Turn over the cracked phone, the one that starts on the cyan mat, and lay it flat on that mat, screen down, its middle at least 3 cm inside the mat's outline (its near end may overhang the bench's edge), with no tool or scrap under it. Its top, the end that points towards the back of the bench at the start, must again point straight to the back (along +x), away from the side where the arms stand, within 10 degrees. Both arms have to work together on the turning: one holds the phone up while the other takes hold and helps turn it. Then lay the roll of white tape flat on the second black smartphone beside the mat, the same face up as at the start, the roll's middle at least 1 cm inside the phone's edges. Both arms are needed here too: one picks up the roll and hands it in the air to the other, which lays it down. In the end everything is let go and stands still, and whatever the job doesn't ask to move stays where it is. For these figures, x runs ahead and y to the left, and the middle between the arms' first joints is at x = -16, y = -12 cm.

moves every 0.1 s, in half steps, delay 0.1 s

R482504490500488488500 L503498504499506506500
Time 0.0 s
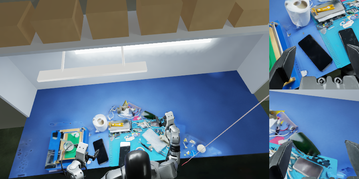C555 R546764381463532587592505538084e560767304 L434746316526560576596493473084e430741253

R466508479496476477500 L505498507496514511500
R454508472499468470500 L507496513496518516500
R450508470499466470500 L506496515495520518500
R451512468498464471500 L507496516498518517500
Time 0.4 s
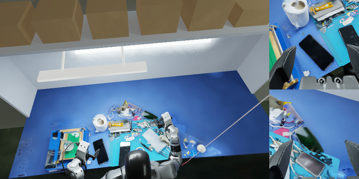C555 R540765378456539581586494550084e563766304 L435746317528563573594498466084e430739253

R451510468499464470500 L506498515498518517500
R453510469499464470500 L506498517498518515500e498474504
R453508469500464470500 L505498516498518515500e497474505
R453506469501464473500 L508494518502520513500
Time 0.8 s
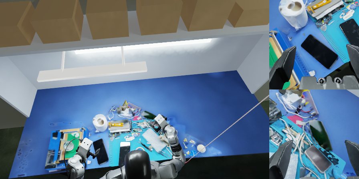C555 R532768372447549569570481568084e568762305 L436746319529568568590505456084e429735254

R453506469501464473500 L510490519506520515500
R455506470501464473500 L508498518503516515500
R456506471502464471500 L506500517501516514500
R458508472503464474500 L506500517502516513500
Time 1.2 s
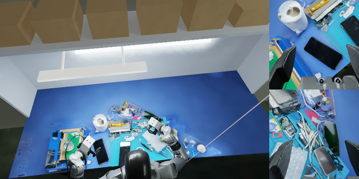C555 R524770366441559555549471582084e570758308 L437745322531569566584512447084e428732256

R459508471503462474500 L506500517504516514500
R461508472503462474500 L508500518505516512500
R461508472505464475500 L508500518505516512500
R462510470505464475500 L507500520505516512500
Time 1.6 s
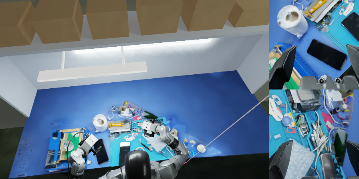C555 R516772360440569541522465591084e570753312 L438746325533570563578518440084e428731258

R464508471505464475500 L507500520508514511500
R465508472505464475500 L507500520508514511500
R465508472505464475500 L508500518508514511500
R467510473505464475500 L508498518509514512500
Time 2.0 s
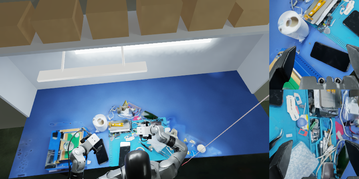C555 R509774354443577528495462592084e568749317 L439747328534570563572524434084e427730259

R466510474505464475500 L508498518510514510500
R468510475505464475500 L508498518510514510500
R468510475505464475500 L510500519510514510500
R468510475506464476500 L510500519511514509500
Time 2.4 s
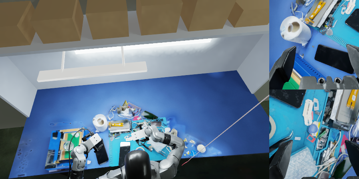C555 R502776348450585516466464587084e563745323 L441748330535569563565530430084e427730260

R468510475505464478500 L511500517511514509500
R470508476505466478500 L509498516511514509500
R470508479505466478500 L511498517513512509500
R470508479507464479500 L511498517514512508500
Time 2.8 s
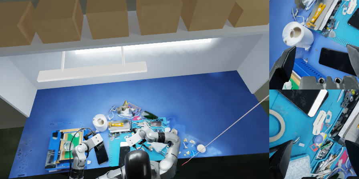C555 R496779342460592507441469575084e556742327 L442749333537567564559536428084e427730261

R470508479507464479500 L512500516514514508500
R469506478507464479500 L513500514512514507500
R469506478509464480500 L513500514512512507500
R470506479509464480500 L514500512514512508500
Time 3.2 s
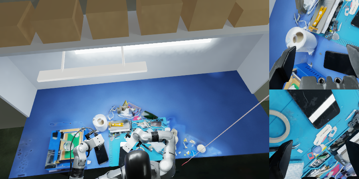C555 R491781336472596501421477557084e547738330 L443750335539564566552543426084e427730261

R469506481509464480500e443466507 L516498513514514508500
R469506481509464480500e441464504 L517498511515514506500
R471508475504466480500 L515500510513512505500
R481506485502480488500 L510496508511508504500
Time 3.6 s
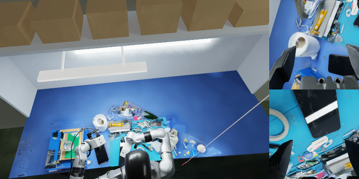C555 R485783331485599502407486533084e537734332 L445751337542562567546549426084e427731261

R483502489503482490500 L508496507510508503500
R481500489503482490500 L508496507510508503500
R475498486505478491500e458472493 L508496507511508501500
R484496496503490495500e472472496 L508494507508506502500
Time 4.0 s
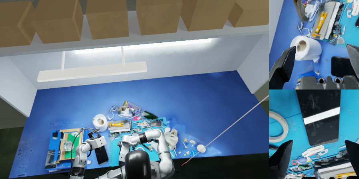C555 R483785327494600502402493518084e530733331 L446752338544559568542553426084e427731261

R487496495500492496500 L506494506508504502500
R486498492499492497500 L506494506508504502500
R483496493502490496500 L507494504508504502500
R483496493502492496500 L507494504506504501500
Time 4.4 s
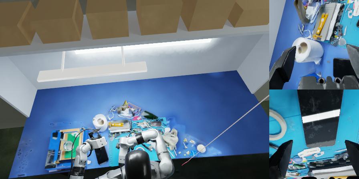C555 R481785325498600503401498510084e526730330 L447753338545558569540556427084e427731262

R482496495502492496500 L507494504506504501500
R484494496504492497500e477478492 L508494502506506501500
R487494499503494499500e483476493 L507492504506504501500
R491494500 L505492503506502501500
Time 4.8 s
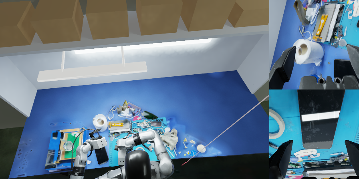C555 R480786324502600506400501503084e522728329 L448753338546557569538557427084e427731262

R493496501 L503492504
R490492501 L504492502
R489492503 L504492502
R489492503 L504492502
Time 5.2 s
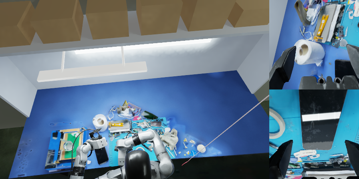C555 R480786323502600505400502501084e521727328 L448753339546556569538558428084e427731262

R493492501 L502494501
R494494499 L502496501
R496496500
hold
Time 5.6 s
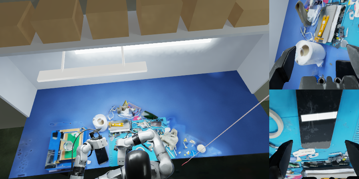C555 R479785323501600505400501502084e521727328 L448752339546555570538559428084e427731262

hold
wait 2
R504524497500502500500
R506550497500504500500
R509560500
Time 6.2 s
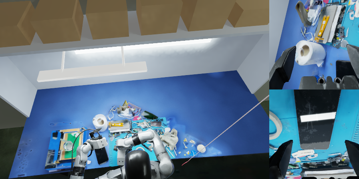C555 R478787323500600504400500503084e521728328 L448752339546555570538559429084e427731262

R506554506
R504542509
R503534506
R503526506
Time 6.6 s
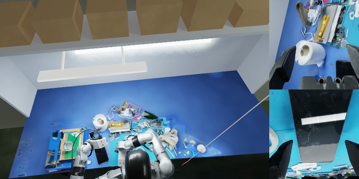C555 R479795322501600504400500505084e520733327 L448752339546555570538559429084e427731262

R503524504
R504516505
R504510502
R504506502501500498474
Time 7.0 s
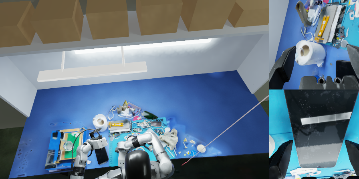C555 R479798323501600504400500505084e520734327 L448752339546555570538559429084e427731262

R504506502501500498474
R504506502500500500484
R504506502500500500484
R505488503499500502484 L507504499505506498500
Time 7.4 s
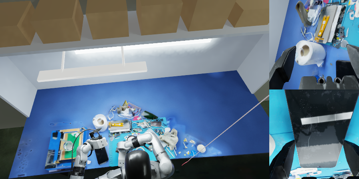C555 R479798323501600504400501505075e520734327 L448752339546555570538559429084e427731261

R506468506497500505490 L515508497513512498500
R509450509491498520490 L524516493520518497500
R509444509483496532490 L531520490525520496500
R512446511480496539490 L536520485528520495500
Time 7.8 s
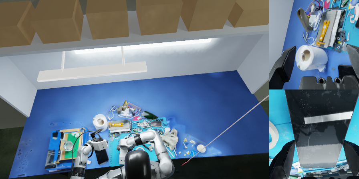C555 R481792326494600502400494507071e526732329 L451753339551548571534565432084e427733261

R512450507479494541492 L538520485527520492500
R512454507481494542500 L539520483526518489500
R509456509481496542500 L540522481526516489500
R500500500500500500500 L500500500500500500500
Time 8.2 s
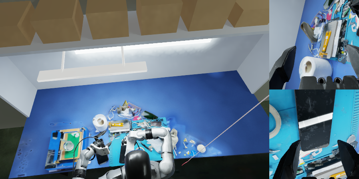C555 R484784331470595492405471511059e541729332 L457756337560532573530576442084e427736259

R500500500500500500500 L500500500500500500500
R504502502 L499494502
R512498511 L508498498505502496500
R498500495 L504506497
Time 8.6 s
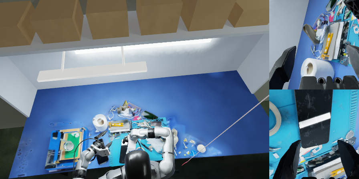C555 R485783332468594492406469512059e544729332 L457755337560530574530577444084e428737259

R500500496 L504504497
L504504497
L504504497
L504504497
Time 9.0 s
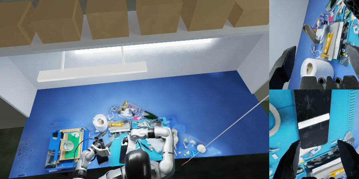C555 R485783332467594491406468511059e544729332 L457756337560530574530577444084e428737259

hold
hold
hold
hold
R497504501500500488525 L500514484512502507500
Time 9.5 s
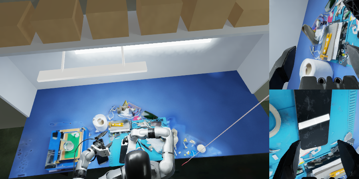C555 R485783331467594491406468511059e543729332 L457756337560530574530577444084e428738258

R496506500501500478525 L499530465525502512500
R493506501502500471514 L498536453529502514500
R497506501502502471500 L498532453525504509500
R497506501500502475500 L499526461518504505500
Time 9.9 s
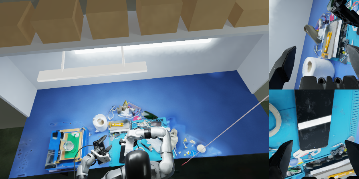C555 R483784330478597491403478508083e538729332 L456760331559522578527585455084e431743253

R499504502502504480500 L500520468513504505500
R499504502501504482500 L503516474511504501500
R500502500502502483500 L505512478510506499500
R500502500502502485500 L505510482509504496500
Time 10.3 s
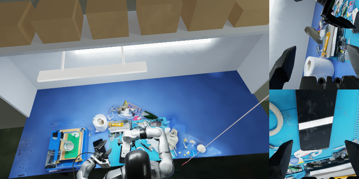C555 R482784330489599492401489508083e531728331 L456763326560516578525589462084e434748249

R500502500502502488500 L506508485507504495500
R500502500501502489500 L506508485506504497500
R499500502502502488500 L506508485506504497500
R499500502502502488500 L505508487506502497500
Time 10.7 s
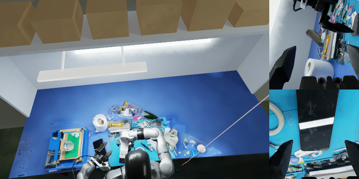C555 R481785329495600493400495507083e528728330 L457764323562511577526591467084e436751248

R499500502501502489500 L503506490
R504502502501504494500 L503506495
R504500502 L502504496
R504500502
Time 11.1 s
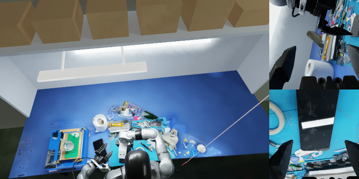C555 R481785329499600494400499508083e525728330 L457765322563509577526591469084e437753248

R504500502
R504500502
hold
hold
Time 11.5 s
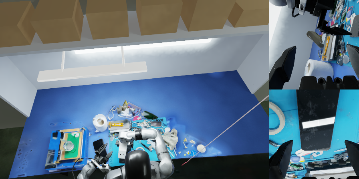C555 R481785329499600494400500509083e525727330 L458765322563508577526591469084e437753248

hold
hold
R500518496513500498500
R501538489524502497500
R500532491522500498500
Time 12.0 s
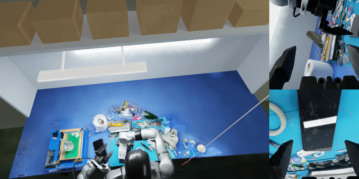C555 R481786328501600497400501510083e525728330 L458765322563508577526591469084e437753248

R500532500516500500500
R498532504509500500500
R499536502506498501500
R499524502
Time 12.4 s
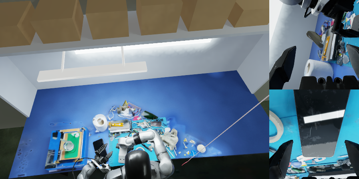C555 R481792327502600505401501510083e523730329 L458765322563508577526591469084e437753248

R500520504
R498520504
R498522504
R496518503
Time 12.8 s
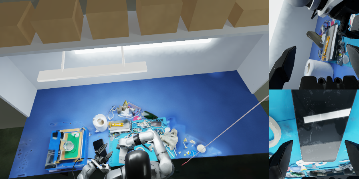C555 R482795327502600506401501510083e522732328 L458765322563508577526591469084e437753248

R497518501
R497518501
R499516502
R499510502
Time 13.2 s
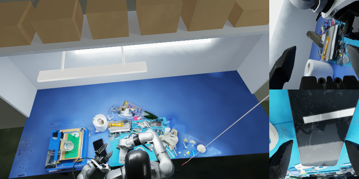C555 R482798328502600506401501510083e522733328 L458765322563508577526591469084e437753248

R498506499
R498504499502498501475
R498504499502498501475
R501504498501498498484
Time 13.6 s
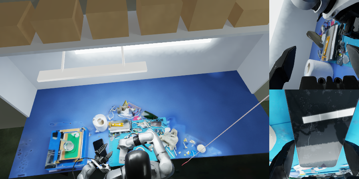C555 R481798328501600506401500510075e522734328 L458765322563508577526591469084e437753248

R500504500501500498484
R501504498500500500484
hold
hold
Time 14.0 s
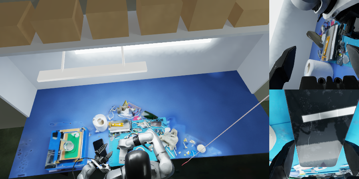C555 R481798328501600507400501510075e522733328 L458765322563508577526591469084e437753248

hold
R502484501498498504490 L504500502503504499500
R502466501497498505490 L508500502504506500500
R502448501492494518490 L510502503508508498500
R498438499486490533490 L511504501508508498500
R501440498482490540490 L512506502508508493500
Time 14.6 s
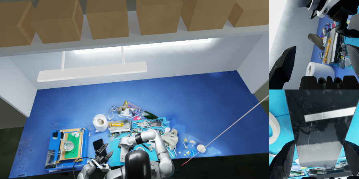C555 R483793330495600505401495509075e527731330 L459765323566505575526592471084e437755249

R497444494479488543490 L513506501507508492500
R496448491479490543490 L515506502506508489500
R494450494479492546490 L518506501505510487500
R492452493481494547490 L521506500505510487500
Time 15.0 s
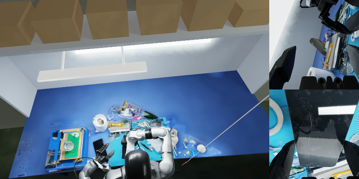C555 R485785332473596495404473508075e541729332 L461765323569497572530592475084e438759252

R491452495481496547490 L523506499505510487500
R489450496483498548490 L526504498505510487500
R486452497483500548490 L528504499505512487500
R485452498483502548490 L530502500505514487500
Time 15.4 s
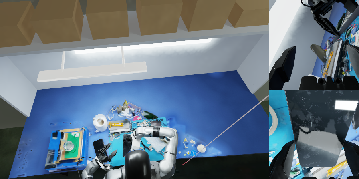C555 R486780332450585485414451512075e552731331 L465765324572488568536590477084e439763255

R485452498483502548490 L532502500503516486500
R486450501485504549490 L532502500502518488500
R486450501485504549490 L532502500501520489500
R487460502491502534490 L522500498499514493500
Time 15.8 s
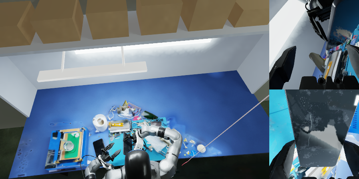C555 R485775333430568479429433520075e558734328 L470766324577481561541588476084e440766259

R487462502492502532490 L520498497499514493500
R489462503492504532490e513522489 L519496499501516494500
R490462501492504532490 L520496502500518496500
R491462504495504529490 L515498502499518497500
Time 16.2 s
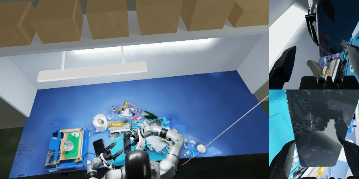C555 R484772333419554477441424527075e561738326 L474765324581477553542586473084e439767264

R491462504496502528490 L511498501498518499500
R494466503494504527490 L509496500498518499500
R495464504494504527490 L509496500496516498500
R494468503495502522490 L507498499496512498500
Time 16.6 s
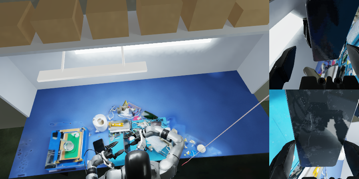C555 R484769333412543477452418531075e562741325 L476765325586476545540586468084e437766268

R495474504498500515490 L503498499498506499500
R495478502500500509490
R494480499500500509490
R494482499499500506490
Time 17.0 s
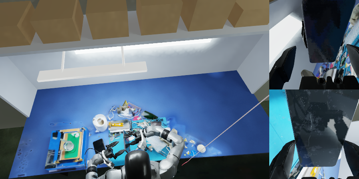C555 R484767333410538477456416532075e563742324 L477765325587476542540585466084e437765270

R494482499499500506490
R496484498
R496486500
R497492501
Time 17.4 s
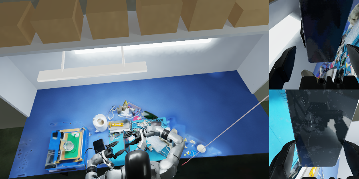C555 R484766333410536477458415532075e563742324 L477764325587476542540585466084e437765270

R499496502
hold
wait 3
L514496503
L527494506
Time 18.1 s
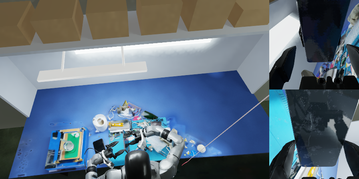C555 R483765333409535477459415533075e563741324 L477764325588476542540585466084e437765270

L530492508
L522498505
L518498505
L515500506
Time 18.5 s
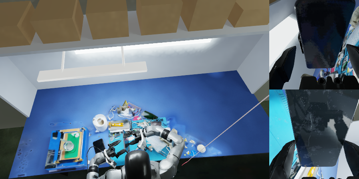C555 R483765333409535477459415533075e563741324 L481763326588476541539585466084e437766270

L515498506
L515500506
L515498506
L518498505
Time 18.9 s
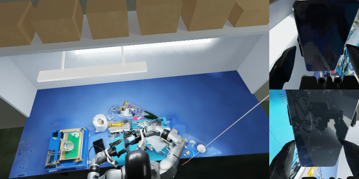C555 R483765333409535477459415533075e563741324 L483762327588476542540585466084e438767270

L516500504
L510500503500502500474
L506502501500502500474
L502498501501500498484
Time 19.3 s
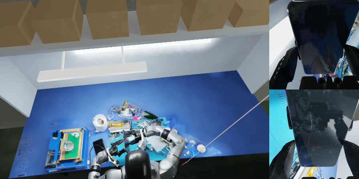C555 R483765334409535478459415533075e563741324 L485762328588477541539586466076e438767270

L502500501499500497484
L502498501501500498484
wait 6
R499500497500502509490 L503500499499502506490
R499500497498506515490 L503500499498506512490
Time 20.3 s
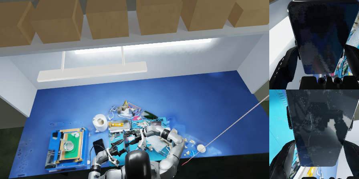C555 R483765334409535478459415533075e563742324 L485762328588477541539586466076e438767271

R498498499497510526490 L501498498496512523490
R496496498496514532490 L500496500495516529490
R496496498496514537490 L501496498495516534490
R497496496496514537490 L501498498495516534490
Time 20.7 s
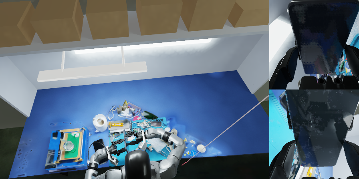C555 R484765334403521484475411538075e564746321 L485763328593492535523589461076e434762273

R496496498496514537490 L501498498495516534490
R496496498496516537490 L501498498495516534490
R497496496497514535514 L499498497493516533490
R497496496495514534510 L500496496494516531490
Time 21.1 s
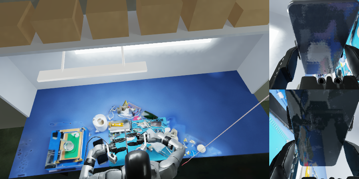C555 R483765334400499494498409542076e565753317 L485763328596513526499590457076e429754277

R512498495497512530507 L499496497494514527490
R529512502498514524500 L496498503495510525490
R539518499494510506500 L491508500494508531490
R544524499491506488500 L488518498495508538490
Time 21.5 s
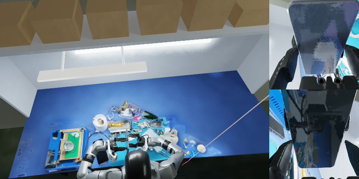C555 R485764334402480502519412544084e565758313 L486763327594530516479587456076e427749281

R539522499484504475500 L485526498495508543490
R529520498478506474500 L487524499497506542490
R523524496475506470500 L485526498498506545490
R521526495474506469500 L483528498500504546490
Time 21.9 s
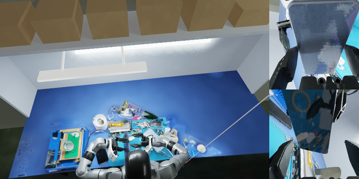C555 R492767335400493506509414549084e571754310 L485767326585553509456578456076e427745284

R520528497474506469500 L480530498503504548490
R520528497474506469500 L478530499505504549490
R517528498474506468460 L476530498506504547490
R518528496474506468460 L473532499506502547490
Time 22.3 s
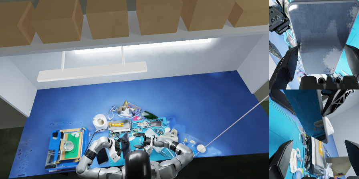C555 R496771335401513510496420561077e575749309 L483772324568573505434564460076e427743287

R518528496474506468460e513480493 L471534495508502548490
R518530496474506468476 L470534497511502547490
R517526498477508467489 L466536495511504547490
R518526496478508465500 L462536495512506545490
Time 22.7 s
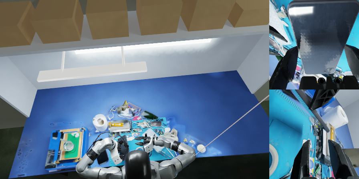C555 R498774335406532510484431571028e578745309 L479778322546589505418545465076e427742288

R517526494475506466500 L458538493512508545490
R516528491475506466500 L456540492512508545490
R516530491476506464500 L455544491512510545490e499492502
R516528491476508464500 L453548490513514543490e499492502
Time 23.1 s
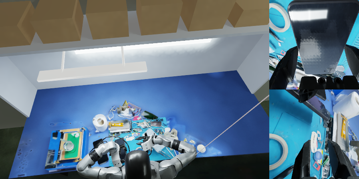C555 R500776335414550508474444578027e578741311 L474785319523597507407524473076e427743289

R519528490476508464500 L453550490512518541490
R520528488476508464500 L457550490509520537490
R518526487477508462500 L467542498508514527490
R518524487477510462500 L475534500506508517490
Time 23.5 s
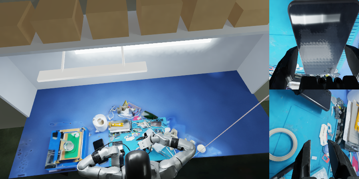C555 R502779334425566504468459585027e576738315 L468793316503599511401505485076e428743289

R520524488477510462500 L481526505506502510490
R521524487477512462500 L484522507505500507490e499494502
R522522489480512462500 L489512508504498505490e498490504
R525522488483512461500 L487506507
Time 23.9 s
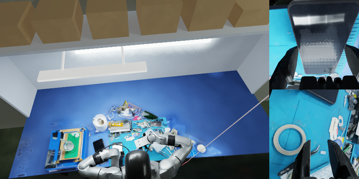C555 R503781333440580498465475590027e571735320 L467798315500599512401501489076e428745289

R525522491483514461500 L488502505503496504514
R527520492483516461500 L487500507503498504510
R527520497483518461500 L485488506502498505507
R531520501486518463500 L486476504503496506500
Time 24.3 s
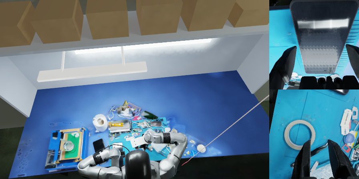C555 R504782330458590493466491593027e564733325 L467798315500599513401501489083e428744289

R526516503489514474500 L493478501
R519510503494510485500 L496478498
R511506504498506495500 L496478500e497474501
R509504505 L493478501e497472501
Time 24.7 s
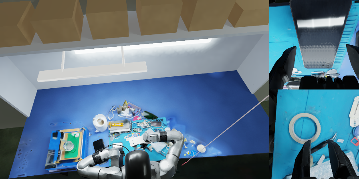C555 R507784330469595490470500596027e560733328 L466794316498599514401500489083e427742289

R506504506 L494486494
R506504506 L498490492
R506504506 L496486498
R504504505 L496484500
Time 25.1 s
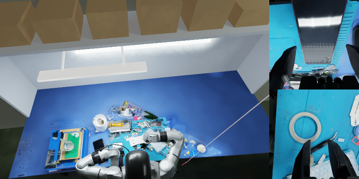C555 R507784330469595490471500596027e560733328 L466791315499599514401500489083e427739289

R503502504 L495486502
R503502504 L495490502
L494496503
L494498503
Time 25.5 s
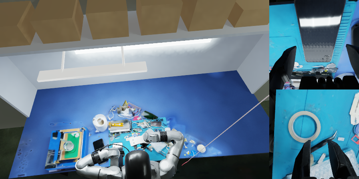C555 R508785330470595491472500596027e560733327 L466789314499599513401500489083e427738289

L493498505
L493498505
L495498504
hold
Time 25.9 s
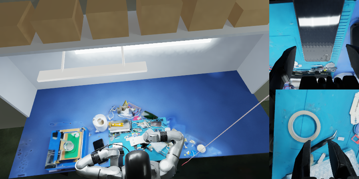C555 R508785331470595491472500596027e560733327 L466789315498599514401500488083e427737289

hold
hold
hold
L501486503494502490500
L503472504489502483500
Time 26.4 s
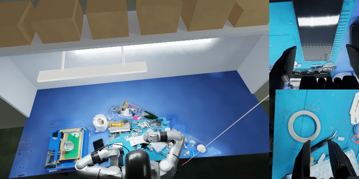C555 R508785331470595491472500596027e561733327 L465789315498599514401500487083e427737289

L506470506484502471500
L511478506482502463500
R494520499496502511500 L508482511482498458500
R488538500492502523500 L507480516485496457500
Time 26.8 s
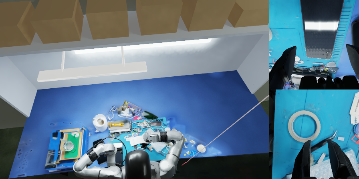C555 R508785330469595490472501596027e561734327 L466785317514599505402515487083e426733287

R481548501495502522500 L507480520487492457500
R475546504501500514500 L509480521489490457500
R477538501502498508500 L508484523492486457500
R482532499 L512484525492484457500
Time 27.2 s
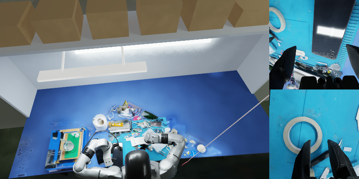C555 R505794330459590487474502596027e563740325 L466782320538593499409537479083e426733286

R487524499 L511486526496480457500
R488520498 L512486527498478458500
R492510498 L509488525502478460500
R495504497 L509486525503476461500
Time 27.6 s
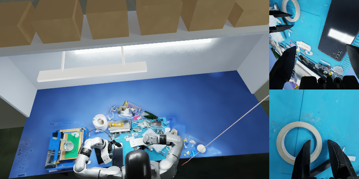C555 R504798330458590487473501596027e561743325 L467781324559581503424556467083e426735286

R496500498500500500474 L507488524504476463500
R495500497500500500474 L507490524506474464500
R496500495500500500488 L505490523505474466500
R497500496500500500493 L507490520505474466500
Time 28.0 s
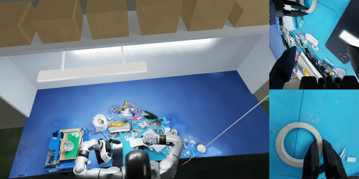C555 R503798330458590488473501596008e561743325 L468780327574566514445571457083e426737284

R494482499502500505493 L505490521507472467500
R490464501504504509493 L504492518508472468500e500520475
R481450505508508518493 L502492517508470468500e499520472
R473446508513512526493 L504486518510470469500
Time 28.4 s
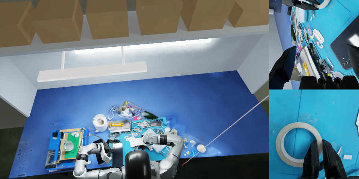C555 R503795331456589491476498597008e562743324 L469780329582550528468580450083e425740280

R466446516514514528493 L505484516510470469500
R463446518513516530493 L505488512508470468500
R459448525516518529493 L501490510508468468500
R456450526514518528493 L502490508508468468500
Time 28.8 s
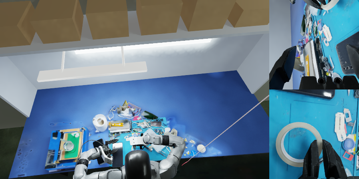C555 R498787334442581504486486598008e564744323 L469779331582533546494586449083e426742275

R454452529514518528493 L503490506506468469500
R455456532512520527493e481530497 L503490504506468469500
R457460533512520527493e480534496 L501490503503466470500
R458460539513522526493 L501488503503466470500
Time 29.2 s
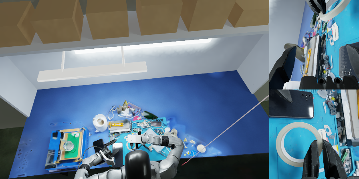C555 R489780339431570516501478597008e562748322 L469779331576518563520585452083e426744270

R464462544517524523493 L502488501502464471500
R463466541514524524493 L501488503500462470500e511518463
R466472536513524521493 L499488502497462473500e511518463
R467476534513524521493 L496486503498462474500
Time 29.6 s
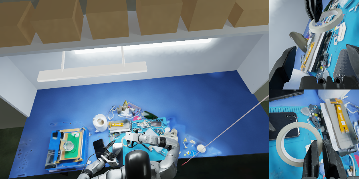C555 R482775345425558531517472594008e557753322 L469779330562507578543580458083e427745265

R469480526513522521493 L496484503497462476500
R470484522512522520493 L498486504495460477500
R468486512510520519493 L498488504491462479500
R472492505510518515493 L499490502492466482500
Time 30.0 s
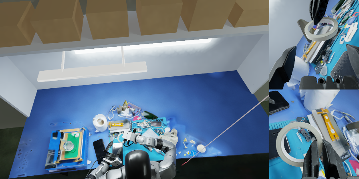C555 R477773349424547545534469589008e552758320 L468777331542503591562572469083e429748260

R479494500508512511493 L500492500492474486500
R484496496507508508493 L500494500492480489500
R486498492505506507493 L501494498494482490500
R485498490503504506493 L503494499496484491500
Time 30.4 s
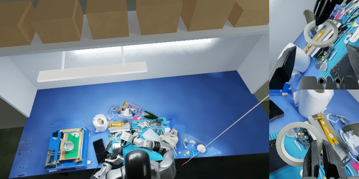C555 R474773349426541553543468585008e548762317 L467776332528504596571567477083e431749257

R485498490503504506493 L504496497495486493500
R485498490503504506493 L505498496493486492500
R486498488504504505493 L506498494493488492500
R490496490 L506498494495492493500
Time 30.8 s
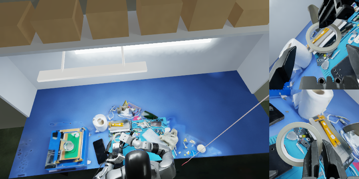C555 R472773348427538556547469583008e546764316 L466775333519506598574565482083e432751256

R493496492 L507498495498498495500
R497496494 L508500493
R497496494 L508500493
R496496495 L507500492
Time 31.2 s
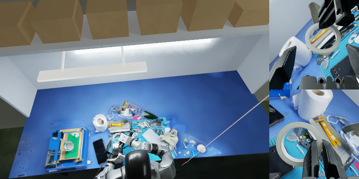C555 R471773348427537557548468582008e545765315 L466775333516507598576563483083e432751255

R496496495 L507498495
R496496498 L506496497
L503498499
hold
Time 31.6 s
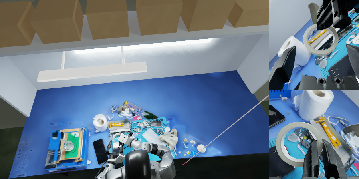C555 R471773347427537557548468582008e545765315 L467775332517507598577562483083e433752255

hold
hold
hold
L503502515
L505502528
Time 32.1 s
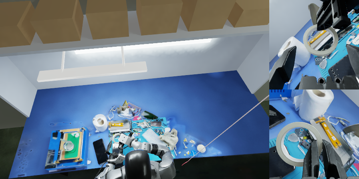C555 R471773347427537557547468582008e545765315 L467775332517506598577562483083e433752255

L505506532
L502510522
L501510519
L502508517
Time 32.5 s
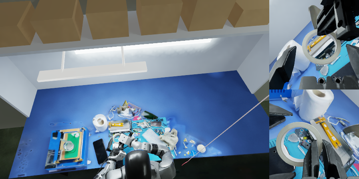C555 R471773347426537557547468582008e545765315 L468775337517505598576563483083e433756258

L502506517
L501506514
L500504512
L500504512
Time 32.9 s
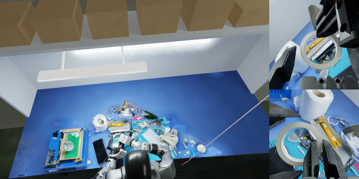C555 R471773347426537557547468582008e545765315 L468775340517506598576563483083e434758260

L502504513
L502502513
L501502507496500498469
L500502504496500498469
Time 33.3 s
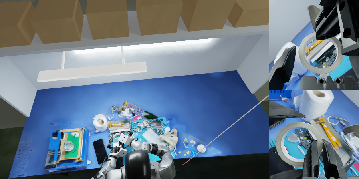C555 R471773347426537557547468582008e545765315 L469776342517506598576562483077e434759261

L501500503498500499481
L501500503498502499483
L501500503498502499483
L501500503498502499483
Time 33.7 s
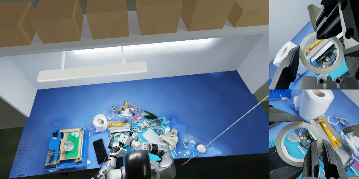C555 R471773347427537557547468582008e545765315 L468776342517507598576562483070e434759261

hold
hold
hold
hold
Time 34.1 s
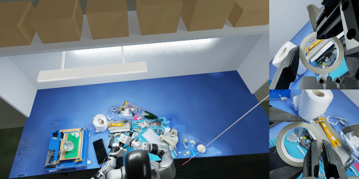C555 R471773347427537557548468582008e545765315 L469776342517507598577562482070e434759261

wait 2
R501500498499498502519
R501500498500498500519
R516496491500500500514
R534496484
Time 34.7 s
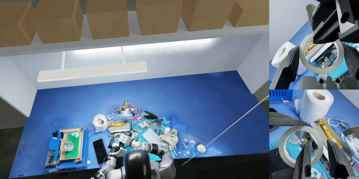C555 R470772347425535556547469583025e546765315 L469776342518508598577561481070e434759262

R555490480
R564490478
R573490483 L482506492491494488490
R574490486 L461514483481488476490
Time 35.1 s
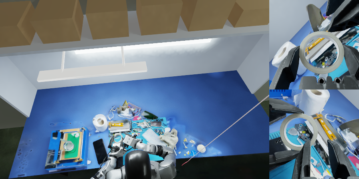C555 R480770344426536557548468582026e553765312 L468776342517509598577561481070e434759261

R574492491498500499540 L450516479476484469490
R572492494497498501540 L451510482476484464490
R545494497499498502540 L449512481477484462490
R517496498499500502524 L445512479479482463490
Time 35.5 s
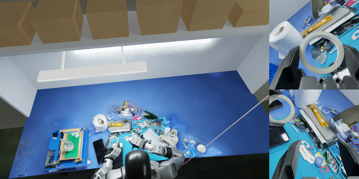C555 R493769343426537557547468582067e565762308 L460780337511522597588544481070e433753257

R501498498499500502511 L441518474479482463490
R506506501 L436522471478482465490
R508508502 L435528469478482465490
R506508501 L432532469477482467490e506476476
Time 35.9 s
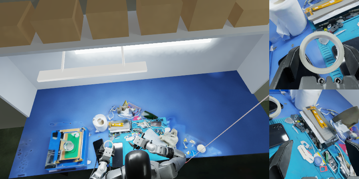C555 R493768342425535556547468582083e567761307 L450785331507535593596522485070e432746252

R504506500 L453518481487488479490e507490483
R504506500e509490505 L460520485487490482490
R504504500e508488507 L465530481483490481490
L465536481482488483490
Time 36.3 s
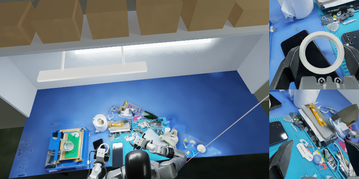C555 R494768342426536557547468582083e568761307 L443790328506544590599507490070e432743250

L474534485486492488490
L484528491492496493490
L490526492
L495518493
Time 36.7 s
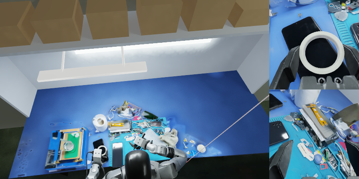C555 R494769342426536556547469582083e568760307 L439795326506550586600500494070e432744250

L495512493
L497506494500498500516
L497504496500498500516
Re504488509 L497486496500498500512
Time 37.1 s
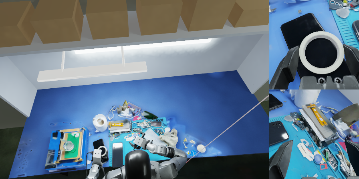C555 R494769342426536556547469582083e568760308 L439796325506550586600498494077e433744250

Re504488509 L497466496
L498454499
L496452507
L496460507
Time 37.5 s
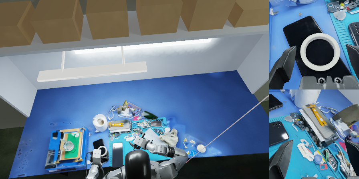C555 R494768342426536556547468582083e569758309 L439792324506551586600499494084e432740249

L496466507
L497472505
L497478505
L496482503
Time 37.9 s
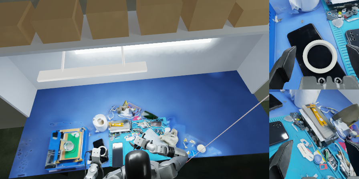C555 R494769342426536556547469582083e569758309 L439786325506550586600498494084e432736249

L495482502
Re504488509 L496484500
Re504488509 L497484501
L497488501
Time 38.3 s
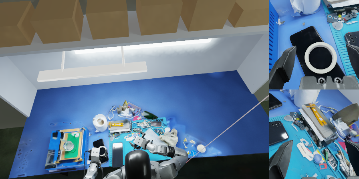C555 R494769342426536557547468582083e569758309 L439784325505550586600499494084e432734248

L496494503
L497498501
hold
hold
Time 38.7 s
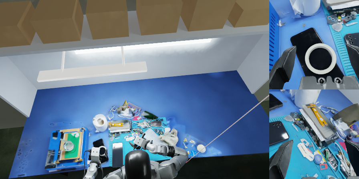C555 R494769342426536556547469582083e570757309 L439783325505550586600499494084e432733248

hold
hold
hold
hold
hold
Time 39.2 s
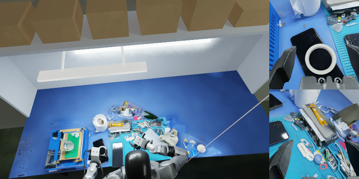C555 R494769342426536556547469582083e570757309 L438783325505550587600499495084e432733248

hold
hold
hold
hold
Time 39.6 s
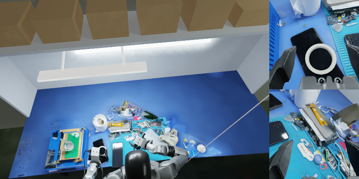C555 R494769342426536556547469582083e570757309 L438783325505550586600499495084e432733248

hold
hold
hold
hold
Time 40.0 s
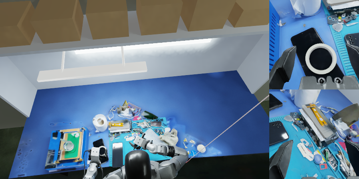C555 R494769342426536556547469582083e570757309 L438783325505550586600499495084e432733248

done
